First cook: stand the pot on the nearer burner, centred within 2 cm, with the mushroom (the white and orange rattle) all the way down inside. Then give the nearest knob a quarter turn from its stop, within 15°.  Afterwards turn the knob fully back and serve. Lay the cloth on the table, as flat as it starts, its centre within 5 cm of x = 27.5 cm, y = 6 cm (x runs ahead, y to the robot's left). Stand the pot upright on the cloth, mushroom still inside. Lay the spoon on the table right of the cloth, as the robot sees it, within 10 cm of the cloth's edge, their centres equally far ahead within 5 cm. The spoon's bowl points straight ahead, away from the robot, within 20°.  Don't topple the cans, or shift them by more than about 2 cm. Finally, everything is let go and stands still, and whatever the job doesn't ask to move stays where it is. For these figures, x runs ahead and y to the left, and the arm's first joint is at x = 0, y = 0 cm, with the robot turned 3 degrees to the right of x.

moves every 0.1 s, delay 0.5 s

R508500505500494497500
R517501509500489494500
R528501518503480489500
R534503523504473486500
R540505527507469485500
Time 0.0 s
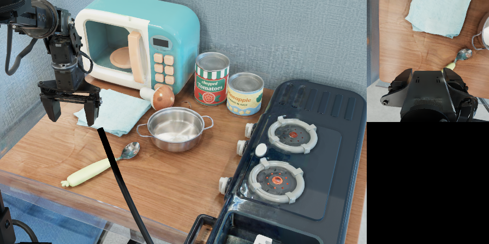C540 R460621399500600496402501520056

R543507528508467485500
R545509527508469486500
R546511528509472487500
R540512523507481491500
R534513517505488495500
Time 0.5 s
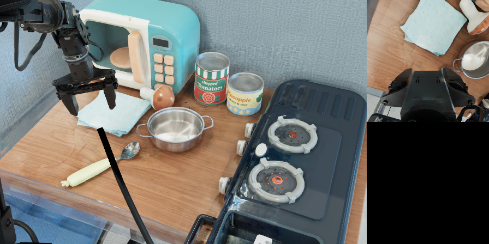C540 R470620407516599505403517484056

R525511511503493497500
R519509506502497498500
R512505502
R507503500
R505502499
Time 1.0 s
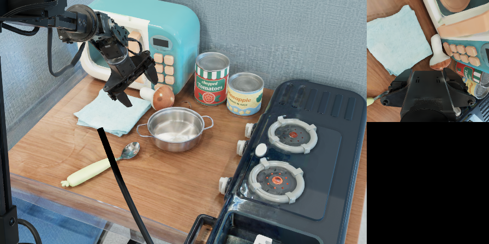C540 R488623422528590532429542444056

R505502499
R504503499
R505503499
R503502499
hold
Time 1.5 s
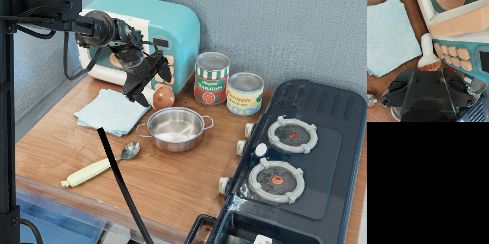C540 R493625425529588536435546440056

hold
hold
R503506502
R506512505500501500500
R506517506
R506519506499502500500
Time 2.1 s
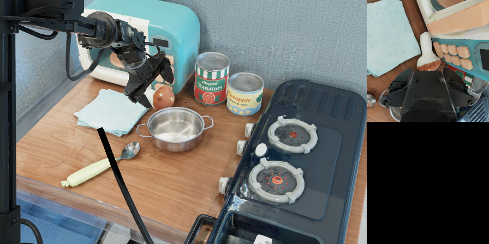C540 R494626425529588536434546441056

R505517505
R504514505
R502507503500500500482
R502503500500500500482
R500500500500500500490
hold
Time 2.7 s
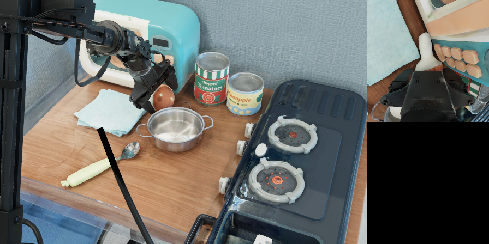C540 R496632428529589536432545442056

hold
hold
hold
hold
hold
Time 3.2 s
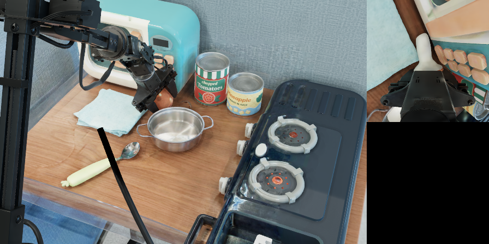C540 R496634429529589536432545442041

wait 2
R492492493500500500492
R484484487500499500492
R492465483495491501493
R504449482491483502493
R514448482485475502493
R524452482481468500490
R528476480479467499490
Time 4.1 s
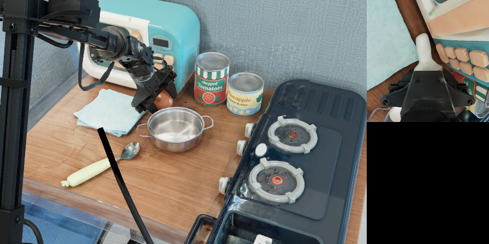C540 R496634427529589535431544443040

R526496479478468498504
R522515480482475497500
R519529482487481498500
R513525487492488499500
R508519491495495499500
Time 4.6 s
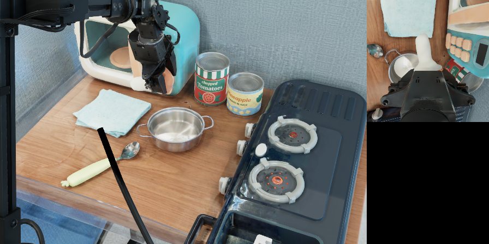C540 R499614418516597519468523408040

R504509496498498499500
R501504498
hold
hold
hold
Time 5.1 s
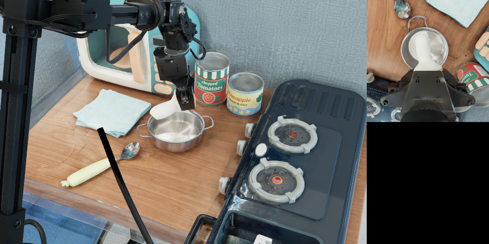C540 R507620411515599502503502400040

R501507500
R502514500500501499500
R499519500499500499500
R495520501499498500500
R495516502
R497514501
R498509500500500500514
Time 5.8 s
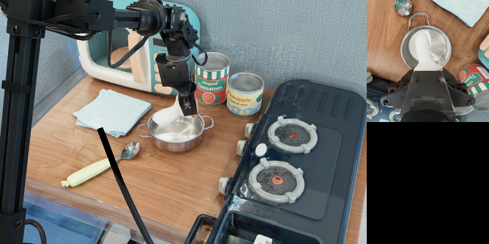C540 R508624410517599502505501400040

R499504500500501500509
R499501500500501500505
hold
hold
hold
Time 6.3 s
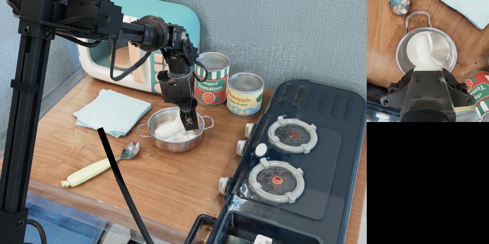C540 R509631410517599501506500400042

hold
hold
hold
hold
R502488500
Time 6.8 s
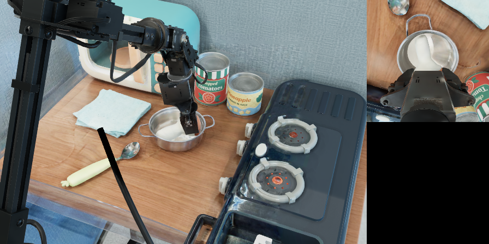C540 R509632410517599501505500400049

R504474500501501501500
R498477490507498505486
R494482481513495509486
R492494473514496510483
R495500471513498509490
R497502477509499507492
R499500484506500504500
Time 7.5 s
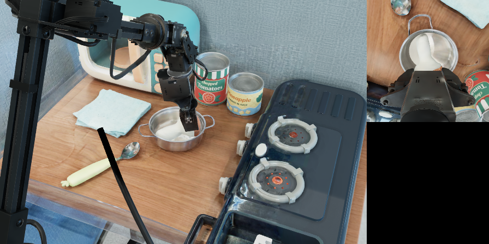C540 R508629409516599502506501400046

R501498493503501501500
R501497498
R501497501
R501497501
R501497501
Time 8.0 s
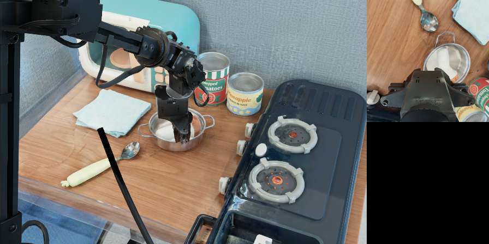C540 R504628398499598520513520403025

R501497501
R501498501
hold
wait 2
R497511503500499501500
R494523506499498502500
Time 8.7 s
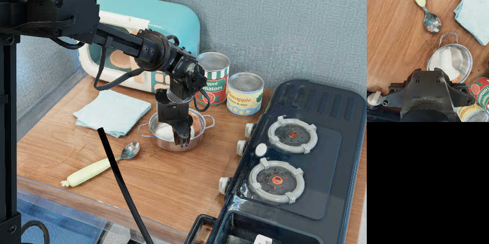C540 R504628397498598521513521403024

R495525507499498501500
R497522507
R497511505500499501476
R496505503500499501476
R497502502500499500489
R497502501499499501493
R497502500499499501493
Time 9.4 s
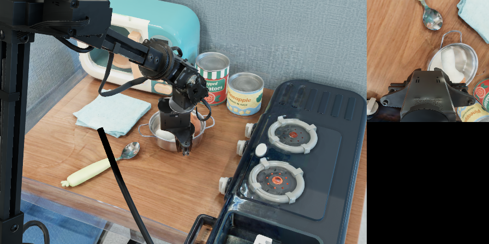C540 R505634398499598522511522403024

R497502500499499500493
R498502501
R498502500
R498502500
hold
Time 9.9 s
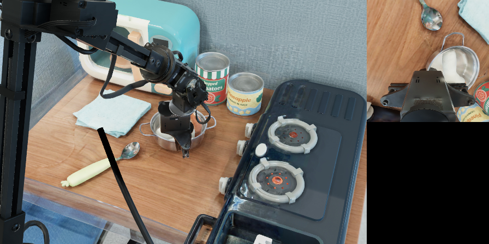C540 R505635399498597523512523403008

hold
R502487497500503500493
R505473495499506500493
R511461488500523500493
R519453483501540498493
R521453483502546498493
R526456482503548497493
R526464481502549497493
R525469480502549497493
R524477479502548497493
R524482478501549498493
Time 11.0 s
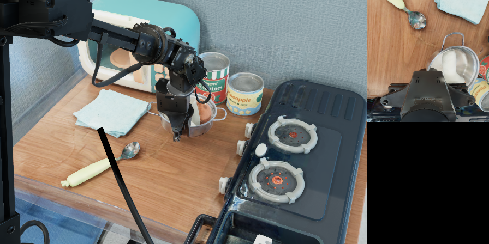C540 R506623396504598519473520406008

R525488477501548498493
R527494475501547498493
R527504476501541498493
R527511477501534498493
R521512481501523499493
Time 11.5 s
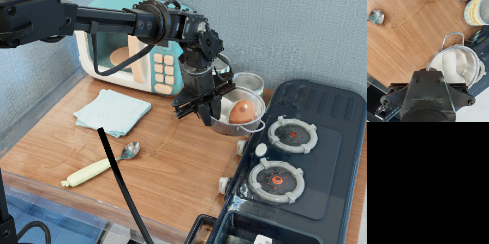C540 R516611387518598508410520461008

R516509484500515499493
R511503491500508498493
R508499495501504498493
R506496497
R505495498
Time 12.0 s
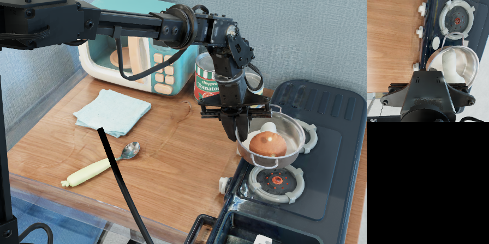C540 R526613377520598494407521529008

R505496498
R505496498
R504497497
R503497499
R502498500
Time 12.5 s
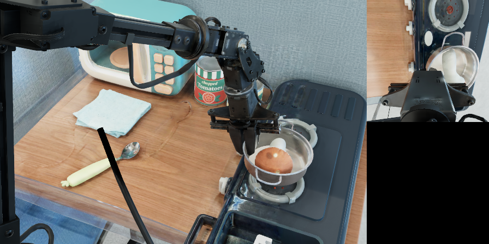C540 R528616375519598492410521537008

hold
hold
hold
R499508498499500501493
R498517497498500502493
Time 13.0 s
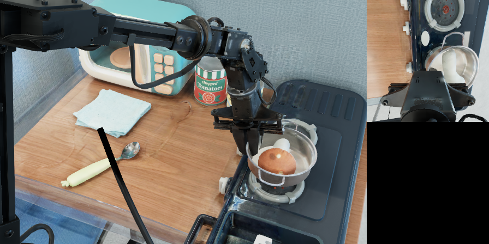C540 R529615374520598492410522539008

R496520499498499503493
R493520501498498503493
R495512501499499502518
R496506500499499501518
R497504500499499501514
R497504500
R497503500
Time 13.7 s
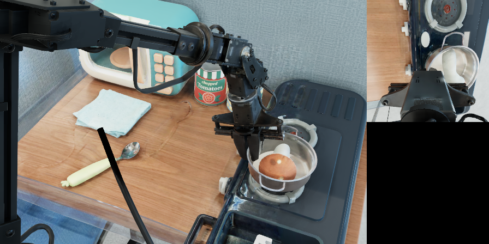C540 R530619374520598492410522538008

R497503499
R497503499
R498502499
hold
hold
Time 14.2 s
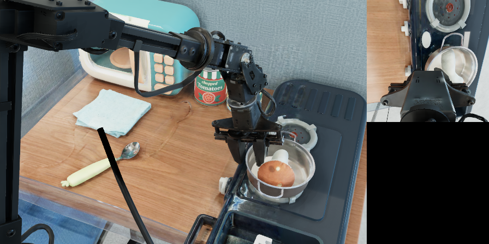C540 R530620374520598492410522538025

hold
R497486502501500500500
R495472505
R494470504501487505506
R495473504501474509506
R495487503499466513510
R495498504498461515508
R494501506497459516511
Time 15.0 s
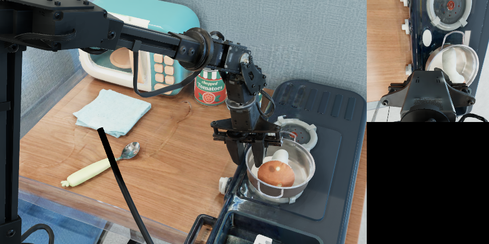C540 R529619373519598490410521538025

R492504507495458517507
R493504507494458516509
R493505505492457515506
R493507505490459513507
R491508508490460512505
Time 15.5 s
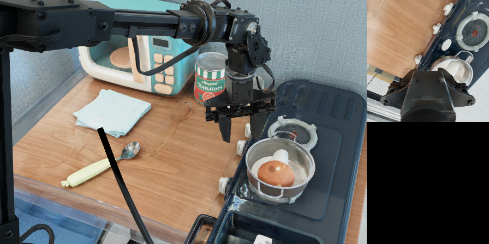C540 R525611377504600495402503480038

R491522502493472508500
R491535496496485504500
R493531493498494502500
R495522494
R498510498
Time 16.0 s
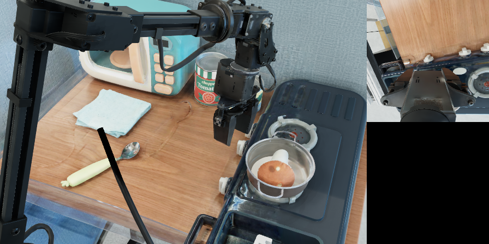C540 R523612378488597481438477425050

R499504499
hold
hold
hold
hold
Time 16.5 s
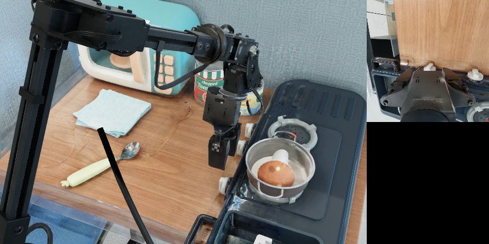C540 R519623377487595471462468413053

R501508497500501499500
R501514493
R499518491
R498519492
R498516494
R498513495
R500507496499501500471
R500503498499501500471
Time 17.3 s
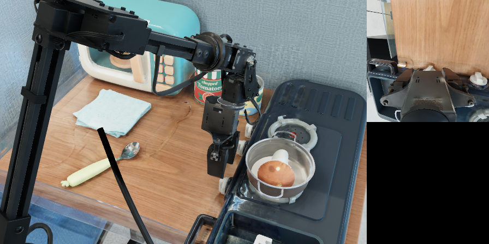C540 R519627376488595471463468413053

R501501499500501500483
hold
hold
hold
hold
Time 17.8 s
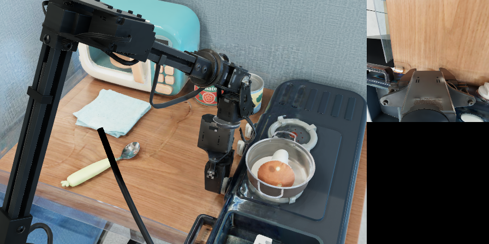C540 R518634374488595470464468412034

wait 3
R499497498508500497500
R497495497516500494500
R498496495519501492500
R499497495519501491500
R499498496520501491500
R499497497520501491500
R500498497519501491500
R500499497519501491500
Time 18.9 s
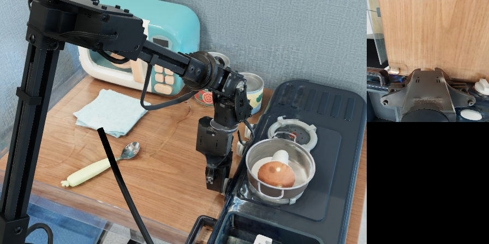C540 R518634374495599484463483409026

R501498500518501492500
R503497503516501492500
R502497502509501495519
R502498501502501498519
R500498502500500499511
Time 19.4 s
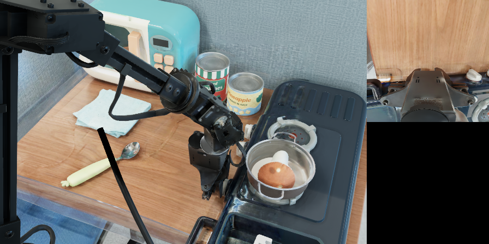C540 R518634374509597521463523410026

R500498502
R500498502
R500498502
R499499507491498504500
R500500511482498509500
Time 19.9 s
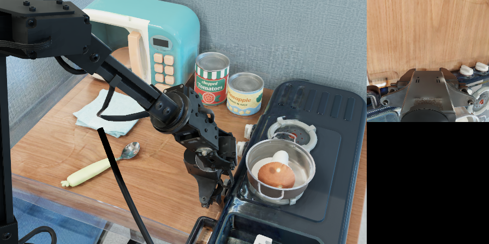C540 R519634374516591537465541416044

R499501511477496511500
R496505506474497512500
R497504503473498512500
R497505502473498512500
R495504498475498511500
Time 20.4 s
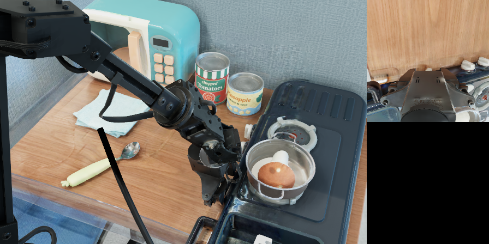C540 R520632374515594530460533414044

R493503494477498511500
R495502496487499506479
R498503500496499502479
R499501500499499500488
hold
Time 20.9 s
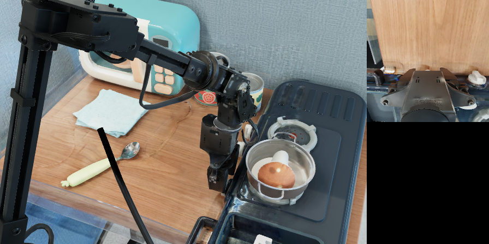C540 R520633375494599485460484410044

hold
hold
R499499497507500497500
R498498494515501494500
R499498493519502492500
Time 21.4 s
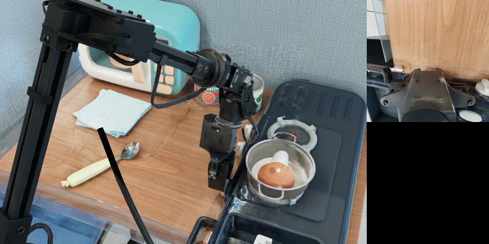C540 R519633374488595471462469413026

R498498495520501493500
R498499496521501492500
R499500496521501491500
R499500497520501491500
R500500497519502492500
R502498499518502492500
R504498501516502493500
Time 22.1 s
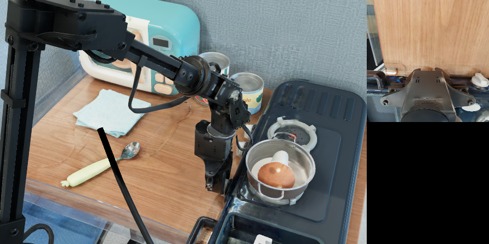C540 R519633374501600498462499407026

R504498501509503496519
R502499499502503498519
R502499499500501499511
hold
hold
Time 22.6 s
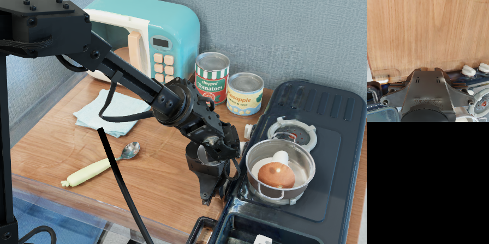C540 R519633374514593533465536414026

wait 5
R501500500500500500479
R501500500500500500479
R499500500500501500488
hold
hold
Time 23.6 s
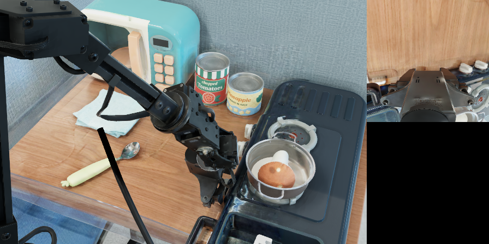C540 R519633374517591537465541416044

hold
R499501505493499503500
R497502509486498507500
R498501509483498509507
R499501507482498509500
R498502506481498509500
R498502504479498509500
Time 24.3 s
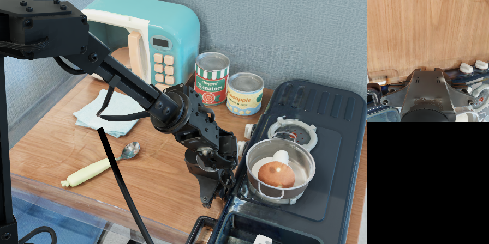C540 R519633374517592535464539415026

R498502503479498509500
R498503503479498510500
R497503503480498510500
R497503501480499509500
R496502499482499508500
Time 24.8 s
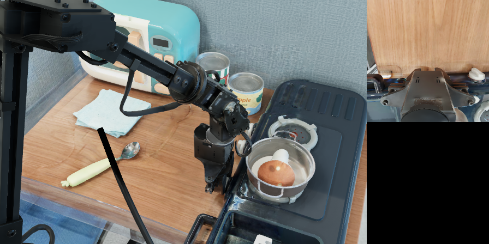C540 R519633375503600504460505409026

R494501496483499508500
R494501497489499506519
R495501498495499504519
R497500499498499502511
R499500498
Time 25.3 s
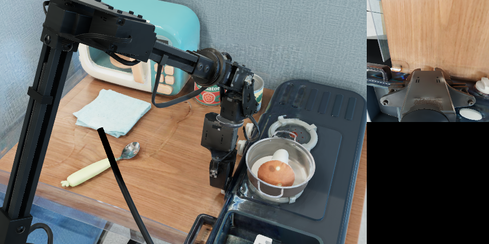C540 R519633375488595470462468413026

R499500498
R499500498
R499499494511500496500
R500496490522500491500
R501494492529501487500
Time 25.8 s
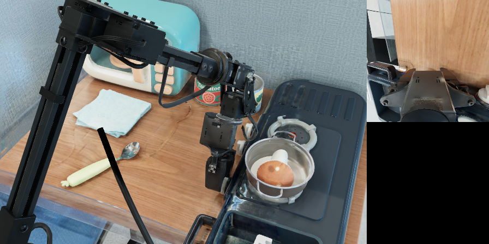C540 R518633374483590459464456418044

R504494495531502485500
R503497496531502486500
R502498497530502486500
R505496500527503487500
R507495504524503488500
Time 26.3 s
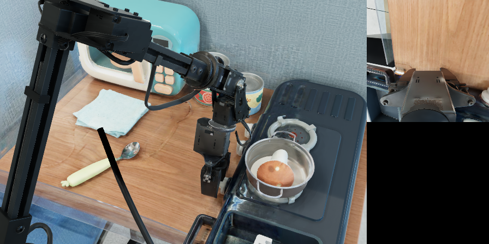C540 R517634373491596475464474410044

R506496501514503492479
R503498496503503497479
R503498497500502499488
R503498499
R502498499
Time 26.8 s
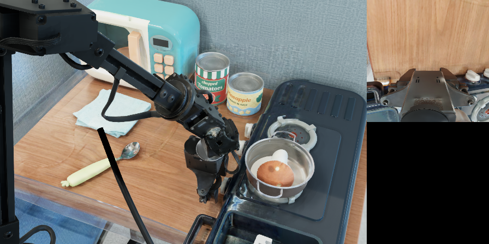C540 R517634375509596525465527410044

R502498498
R501499503493500503500
R500500508487499506500
R499501508484498508500
R499501506482499508500
R501501505481499508500
R501501505480499508500
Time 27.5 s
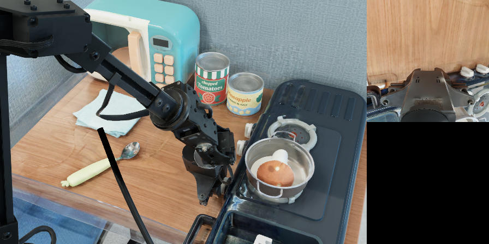C540 R518634375514593534464537414026

R500502504480499508500
R500502503480499508500
R500503502480499508500
R500503502481499508500
R498502500482499507500
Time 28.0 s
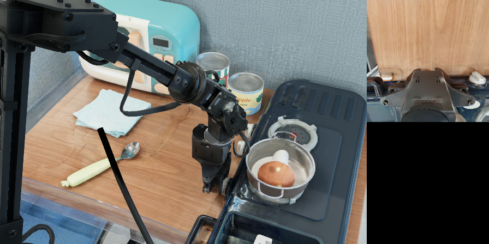C540 R518634375500600503460503408026

R497500497483499507500
R497501497490499505519
R497501498496499502519
R498501498498499501511
R498501499
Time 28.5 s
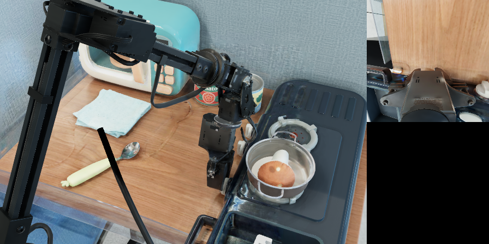C540 R518634375487595472462469413026

R498501499
R498501499
R498501499
hold
hold
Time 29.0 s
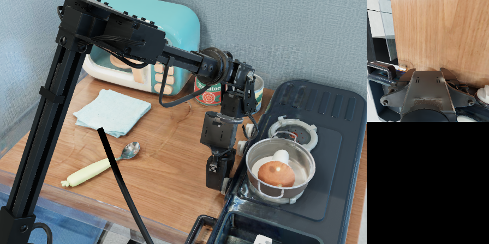C540 R518633374483590460465456417044

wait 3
R502489506501500500500
R503477512502500500500
R494476515505513498500
R484479514505526496500
R475487512506536493500
R470494511508541490500
R468497510507542489500
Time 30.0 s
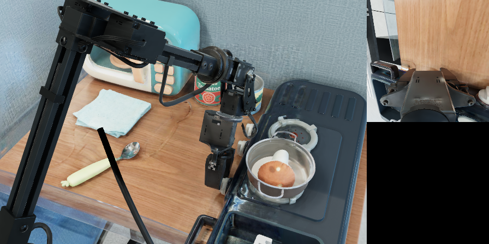C540 R518631375482589457465454418044

R467496510505542490500
R467498509504542489500
R467499509504542489500
R466500509503541488500
R466500509501541488500
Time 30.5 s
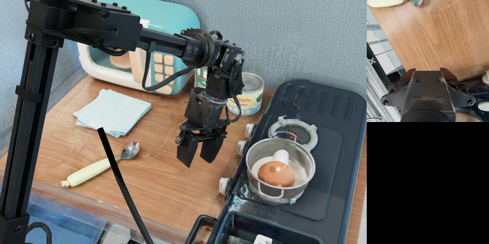C540 R508625379474594476421465449044

R462502510501538489500
R458504511501537490500
R459507510499529492500
R461509509499522494500
R470508506499514496500
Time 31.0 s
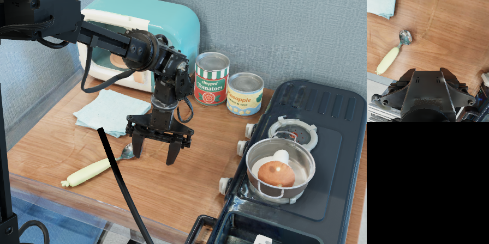C540 R492626383484599497404485525044

R479506505500507497500
R490503504501504499500
R496502501
hold
hold
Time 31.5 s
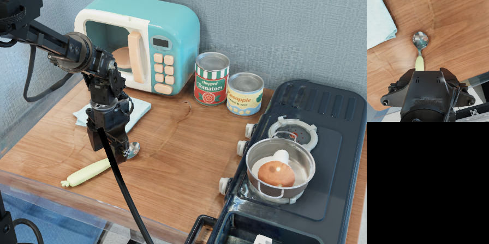C540 R475629386497600500434498575044

hold
hold
hold
hold
R499509500
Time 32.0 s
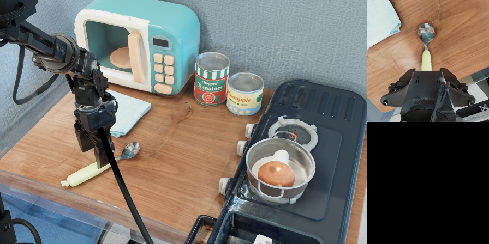C540 R469630387500600499438501579044

R497519500500502501500
R497521499
R497518498
R498510499499501500460
R498504499499501500460
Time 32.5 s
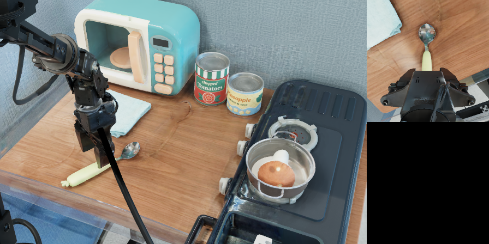C540 R470631387500600500438500579044

R499501500500500500470
R499500501500500500481
R500500500500500500481
R499500500500500500481
hold
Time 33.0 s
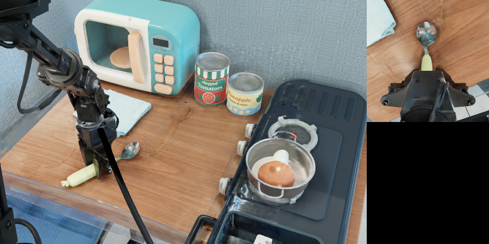C540 R469638387500600500439500579025

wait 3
R503488500
R507475502501500499490
R522467497501490499490
R537464493502480500490
R552479487501477501490
R559494484501475501490
R553507484500483500490
R543514487501492499490
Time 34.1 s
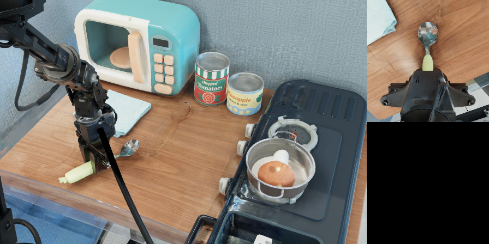C540 R469634386500600499436501577020

R529514491501496500490
R520511494500499500490
R511505498
R506501499
R504499499
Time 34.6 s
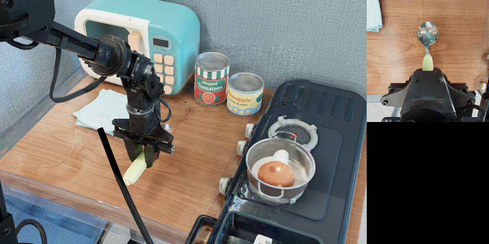C540 R491629382500600500409501542020

R504499500
R504498500
R504499500
R503499500
R502499500
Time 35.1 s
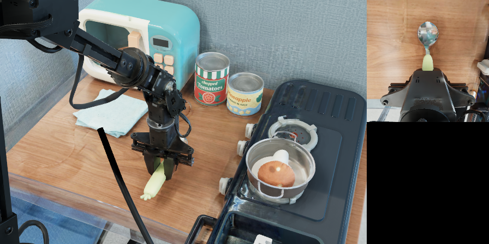C540 R497633380500600499408500539020

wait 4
R497507499500499501490
R494515499499498501490
R495516499
R495515498
R497508499499500501519
R497504499499500501519
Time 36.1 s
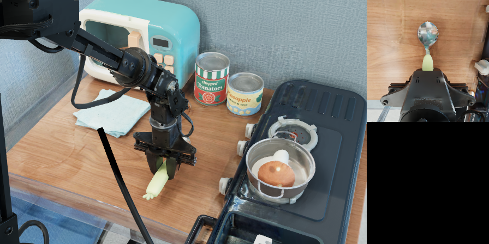C540 R498633380501600500408501539020

R498501499500500501516
R498501499
R497501499
R497502499
R498501500
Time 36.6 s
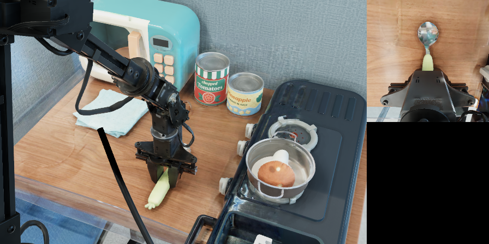C540 R498638380501600500408501539029

hold
hold
hold
hold
hold
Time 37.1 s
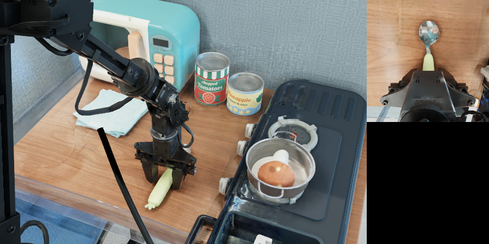C540 R497638380500600500408500538037

R503486499500501499500
R506473498500502498500
R491474518499494499506
R476481541500486500506
R465490553499480500510
R459495558499479500507
R460500556499480500508
R461503554499482499505
R467506545498486499500
R472507538498490500500
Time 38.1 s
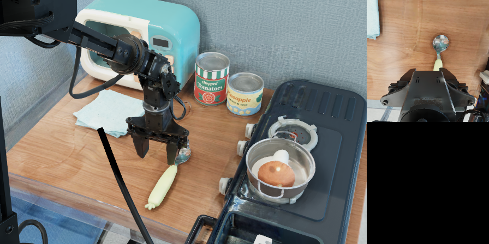C540 R493629389500600501405499531044

R481507525498494500500
R487505516499496499500
R493502507
R496500502
hold
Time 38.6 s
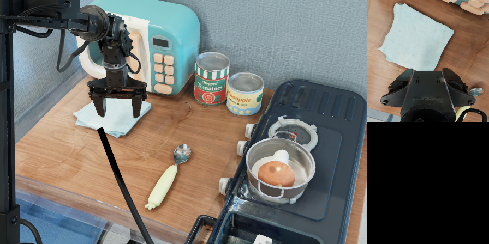C540 R476629414499600501400499503053

hold
hold
R500507499
R500517500
R501522500
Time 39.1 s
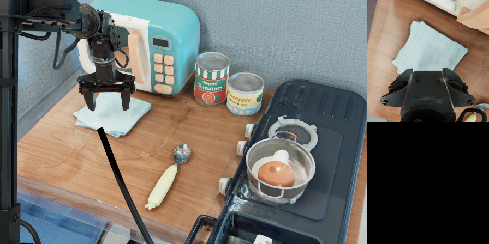C540 R471631420499600501400499499053

R501520500
R501514500
R501508500
R503505493501500500500
R506502486501500500500
R504502477500501500500
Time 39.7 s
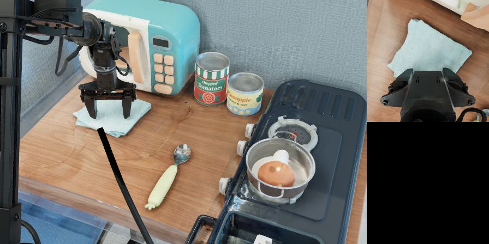C540 R472635420500600499400500499053

R500503472499502501500
R499503467
R501503463
R502503461
R502502460
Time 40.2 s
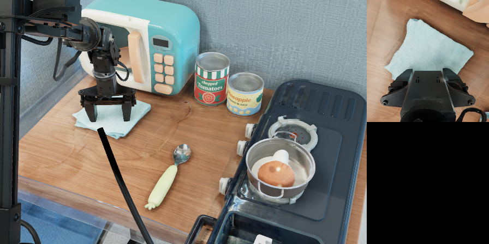C540 R471637418500600502400500499053

R501502460
R501502461
R501502464
R501502467
R501502472
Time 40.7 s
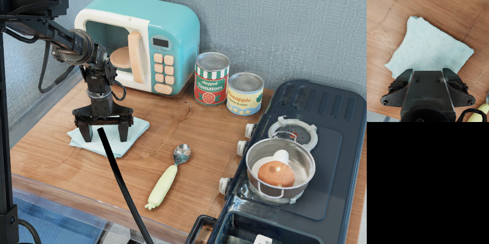C540 R471637403501600503400501499053

R501502476
R501495485
R502487493
R503482498
R503480500
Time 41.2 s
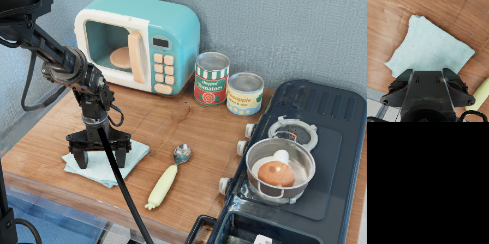C540 R472637388501600502400501499053

R503487501
R502495502
R502501501
R502502500
R500500500
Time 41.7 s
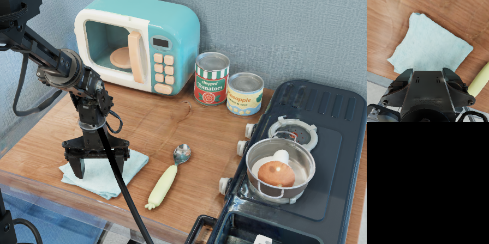C540 R472634382500600499400500500053

R500500500
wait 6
R512494500500503498500
R522487499500506497500
R542479495500512495489
R556472492499516493489
R567472489498520492483
R570475487497522492489
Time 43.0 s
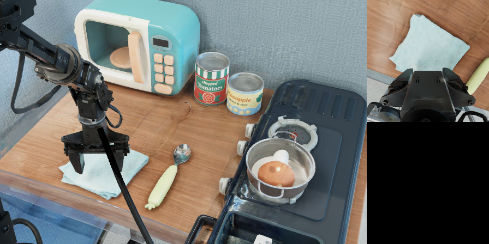C540 R472632382500600500400500500053

R571478486497520492488
R570481486497519493493
R560487487497514495494
R551491488497510497500
R535496490497506499500
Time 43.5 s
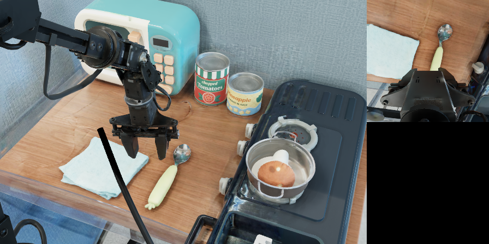C540 R495622381510599498403510521036

R524498492498504500500
R511500495
R504500497
hold
R500499498
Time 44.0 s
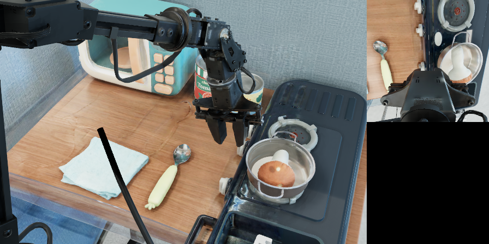C540 R524614377520598492412521543025

R500499498
hold
hold
R501511497
R503522496500501499500
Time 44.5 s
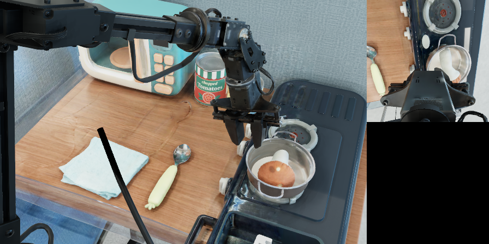C540 R529613376520598491413522545025

R503523496
R503520496
R502511499501501500475
R501505499501501500475
R500502500501501500489
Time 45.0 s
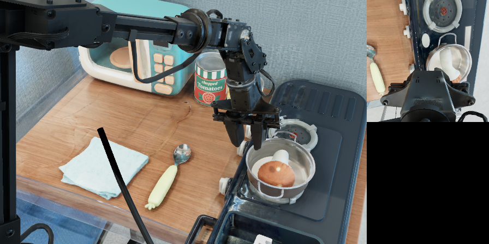C540 R529615376519598490413522545025

R500501500501501499493
R500501500501500499493
R500501501501500500493
hold
hold
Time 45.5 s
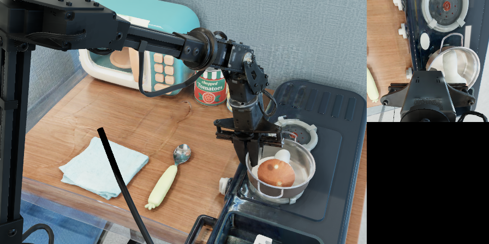C540 R530621374519598489413522544008

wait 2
R496488504501499500493
R493476507501498500493
R474479511501496499493
R456484514501493498493
R440492517500491499493
R435496520500490499493
R434499521501489499493
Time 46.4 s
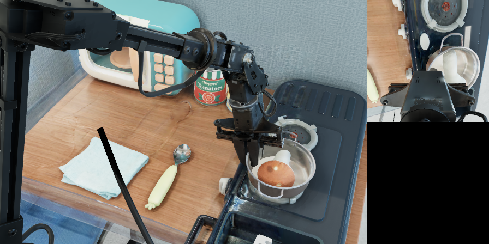C540 R530620374519598489413522545008

R434502521502488499493
R435507519501488499493
R435509519501489499493
R437513518501490499493
R439515516501490500493
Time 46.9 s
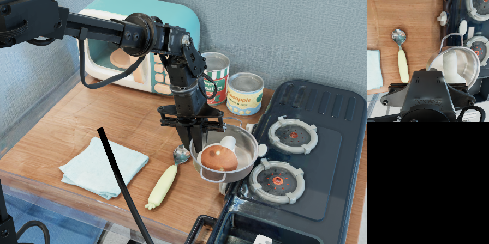C540 R507617378519598490410521539008

R449514514501492500493
R457513513500494500493
R470509510500495500493
R479506507500496500493
R489502504
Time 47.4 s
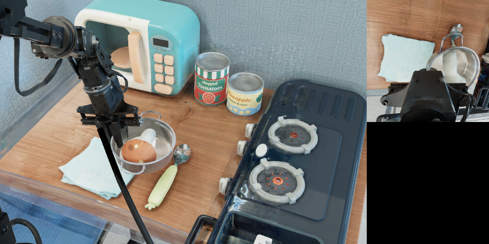C540 R477622386521598495407521529008

R495499504
R498498503
R498498503
R498498503
R498497503
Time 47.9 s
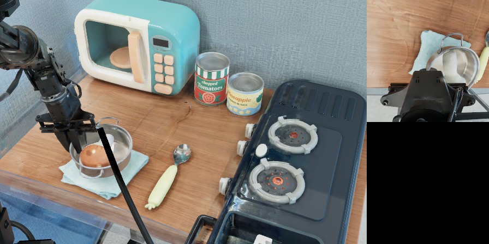C540 R462628389520598495405521524008

R498498502
R499499501
hold
hold
hold
R501507498
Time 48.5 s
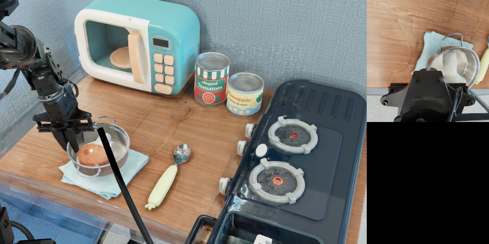C540 R461628390520598495405521523008

R501515496498500500493
R500517496
R500516496
R501509498499499500518
R501505498499499500518
R500502498499500500513
R500502498
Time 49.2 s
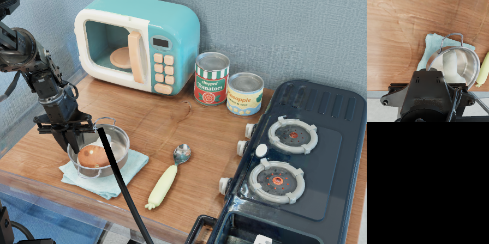C540 R461630390521598496405521523008

R500502498
R500502498
hold
hold
hold
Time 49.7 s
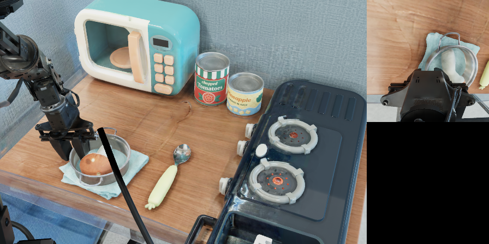C540 R461633390521598495405522522024

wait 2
R497488502
R494476503501500501500
R493466503501500501508
R494460505502499501508
R497469503502500501512
R498477502502500500508
R499488501501500500505
R499494502
R499496501
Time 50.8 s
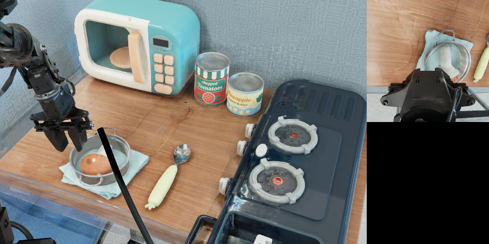C540 R460626390522597493405523522029

R499496501
R499497500
R499497500
R499498501
hold
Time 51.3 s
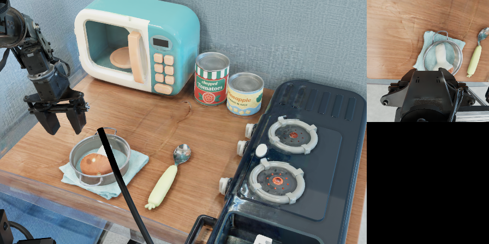C540 R460619390522597495405522522040

hold
hold
hold
hold
hold
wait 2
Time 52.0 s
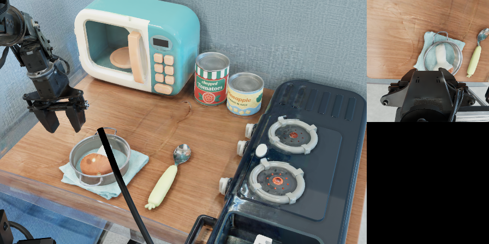C540 R460618391521598495405522522040

hold
hold
hold
hold
hold
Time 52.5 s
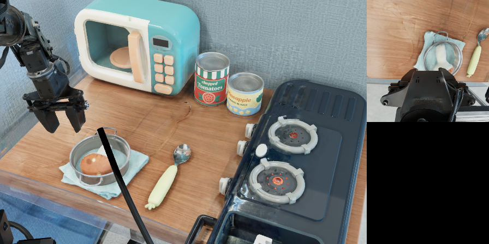C540 R460618391521598495405522522040

hold
hold
hold
hold
hold
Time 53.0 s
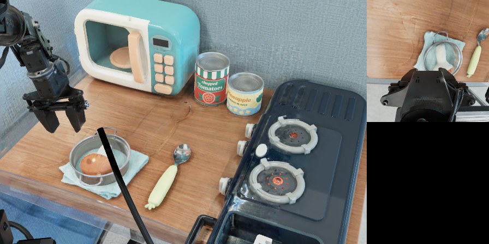C540 R460618391521598495405522522040

done
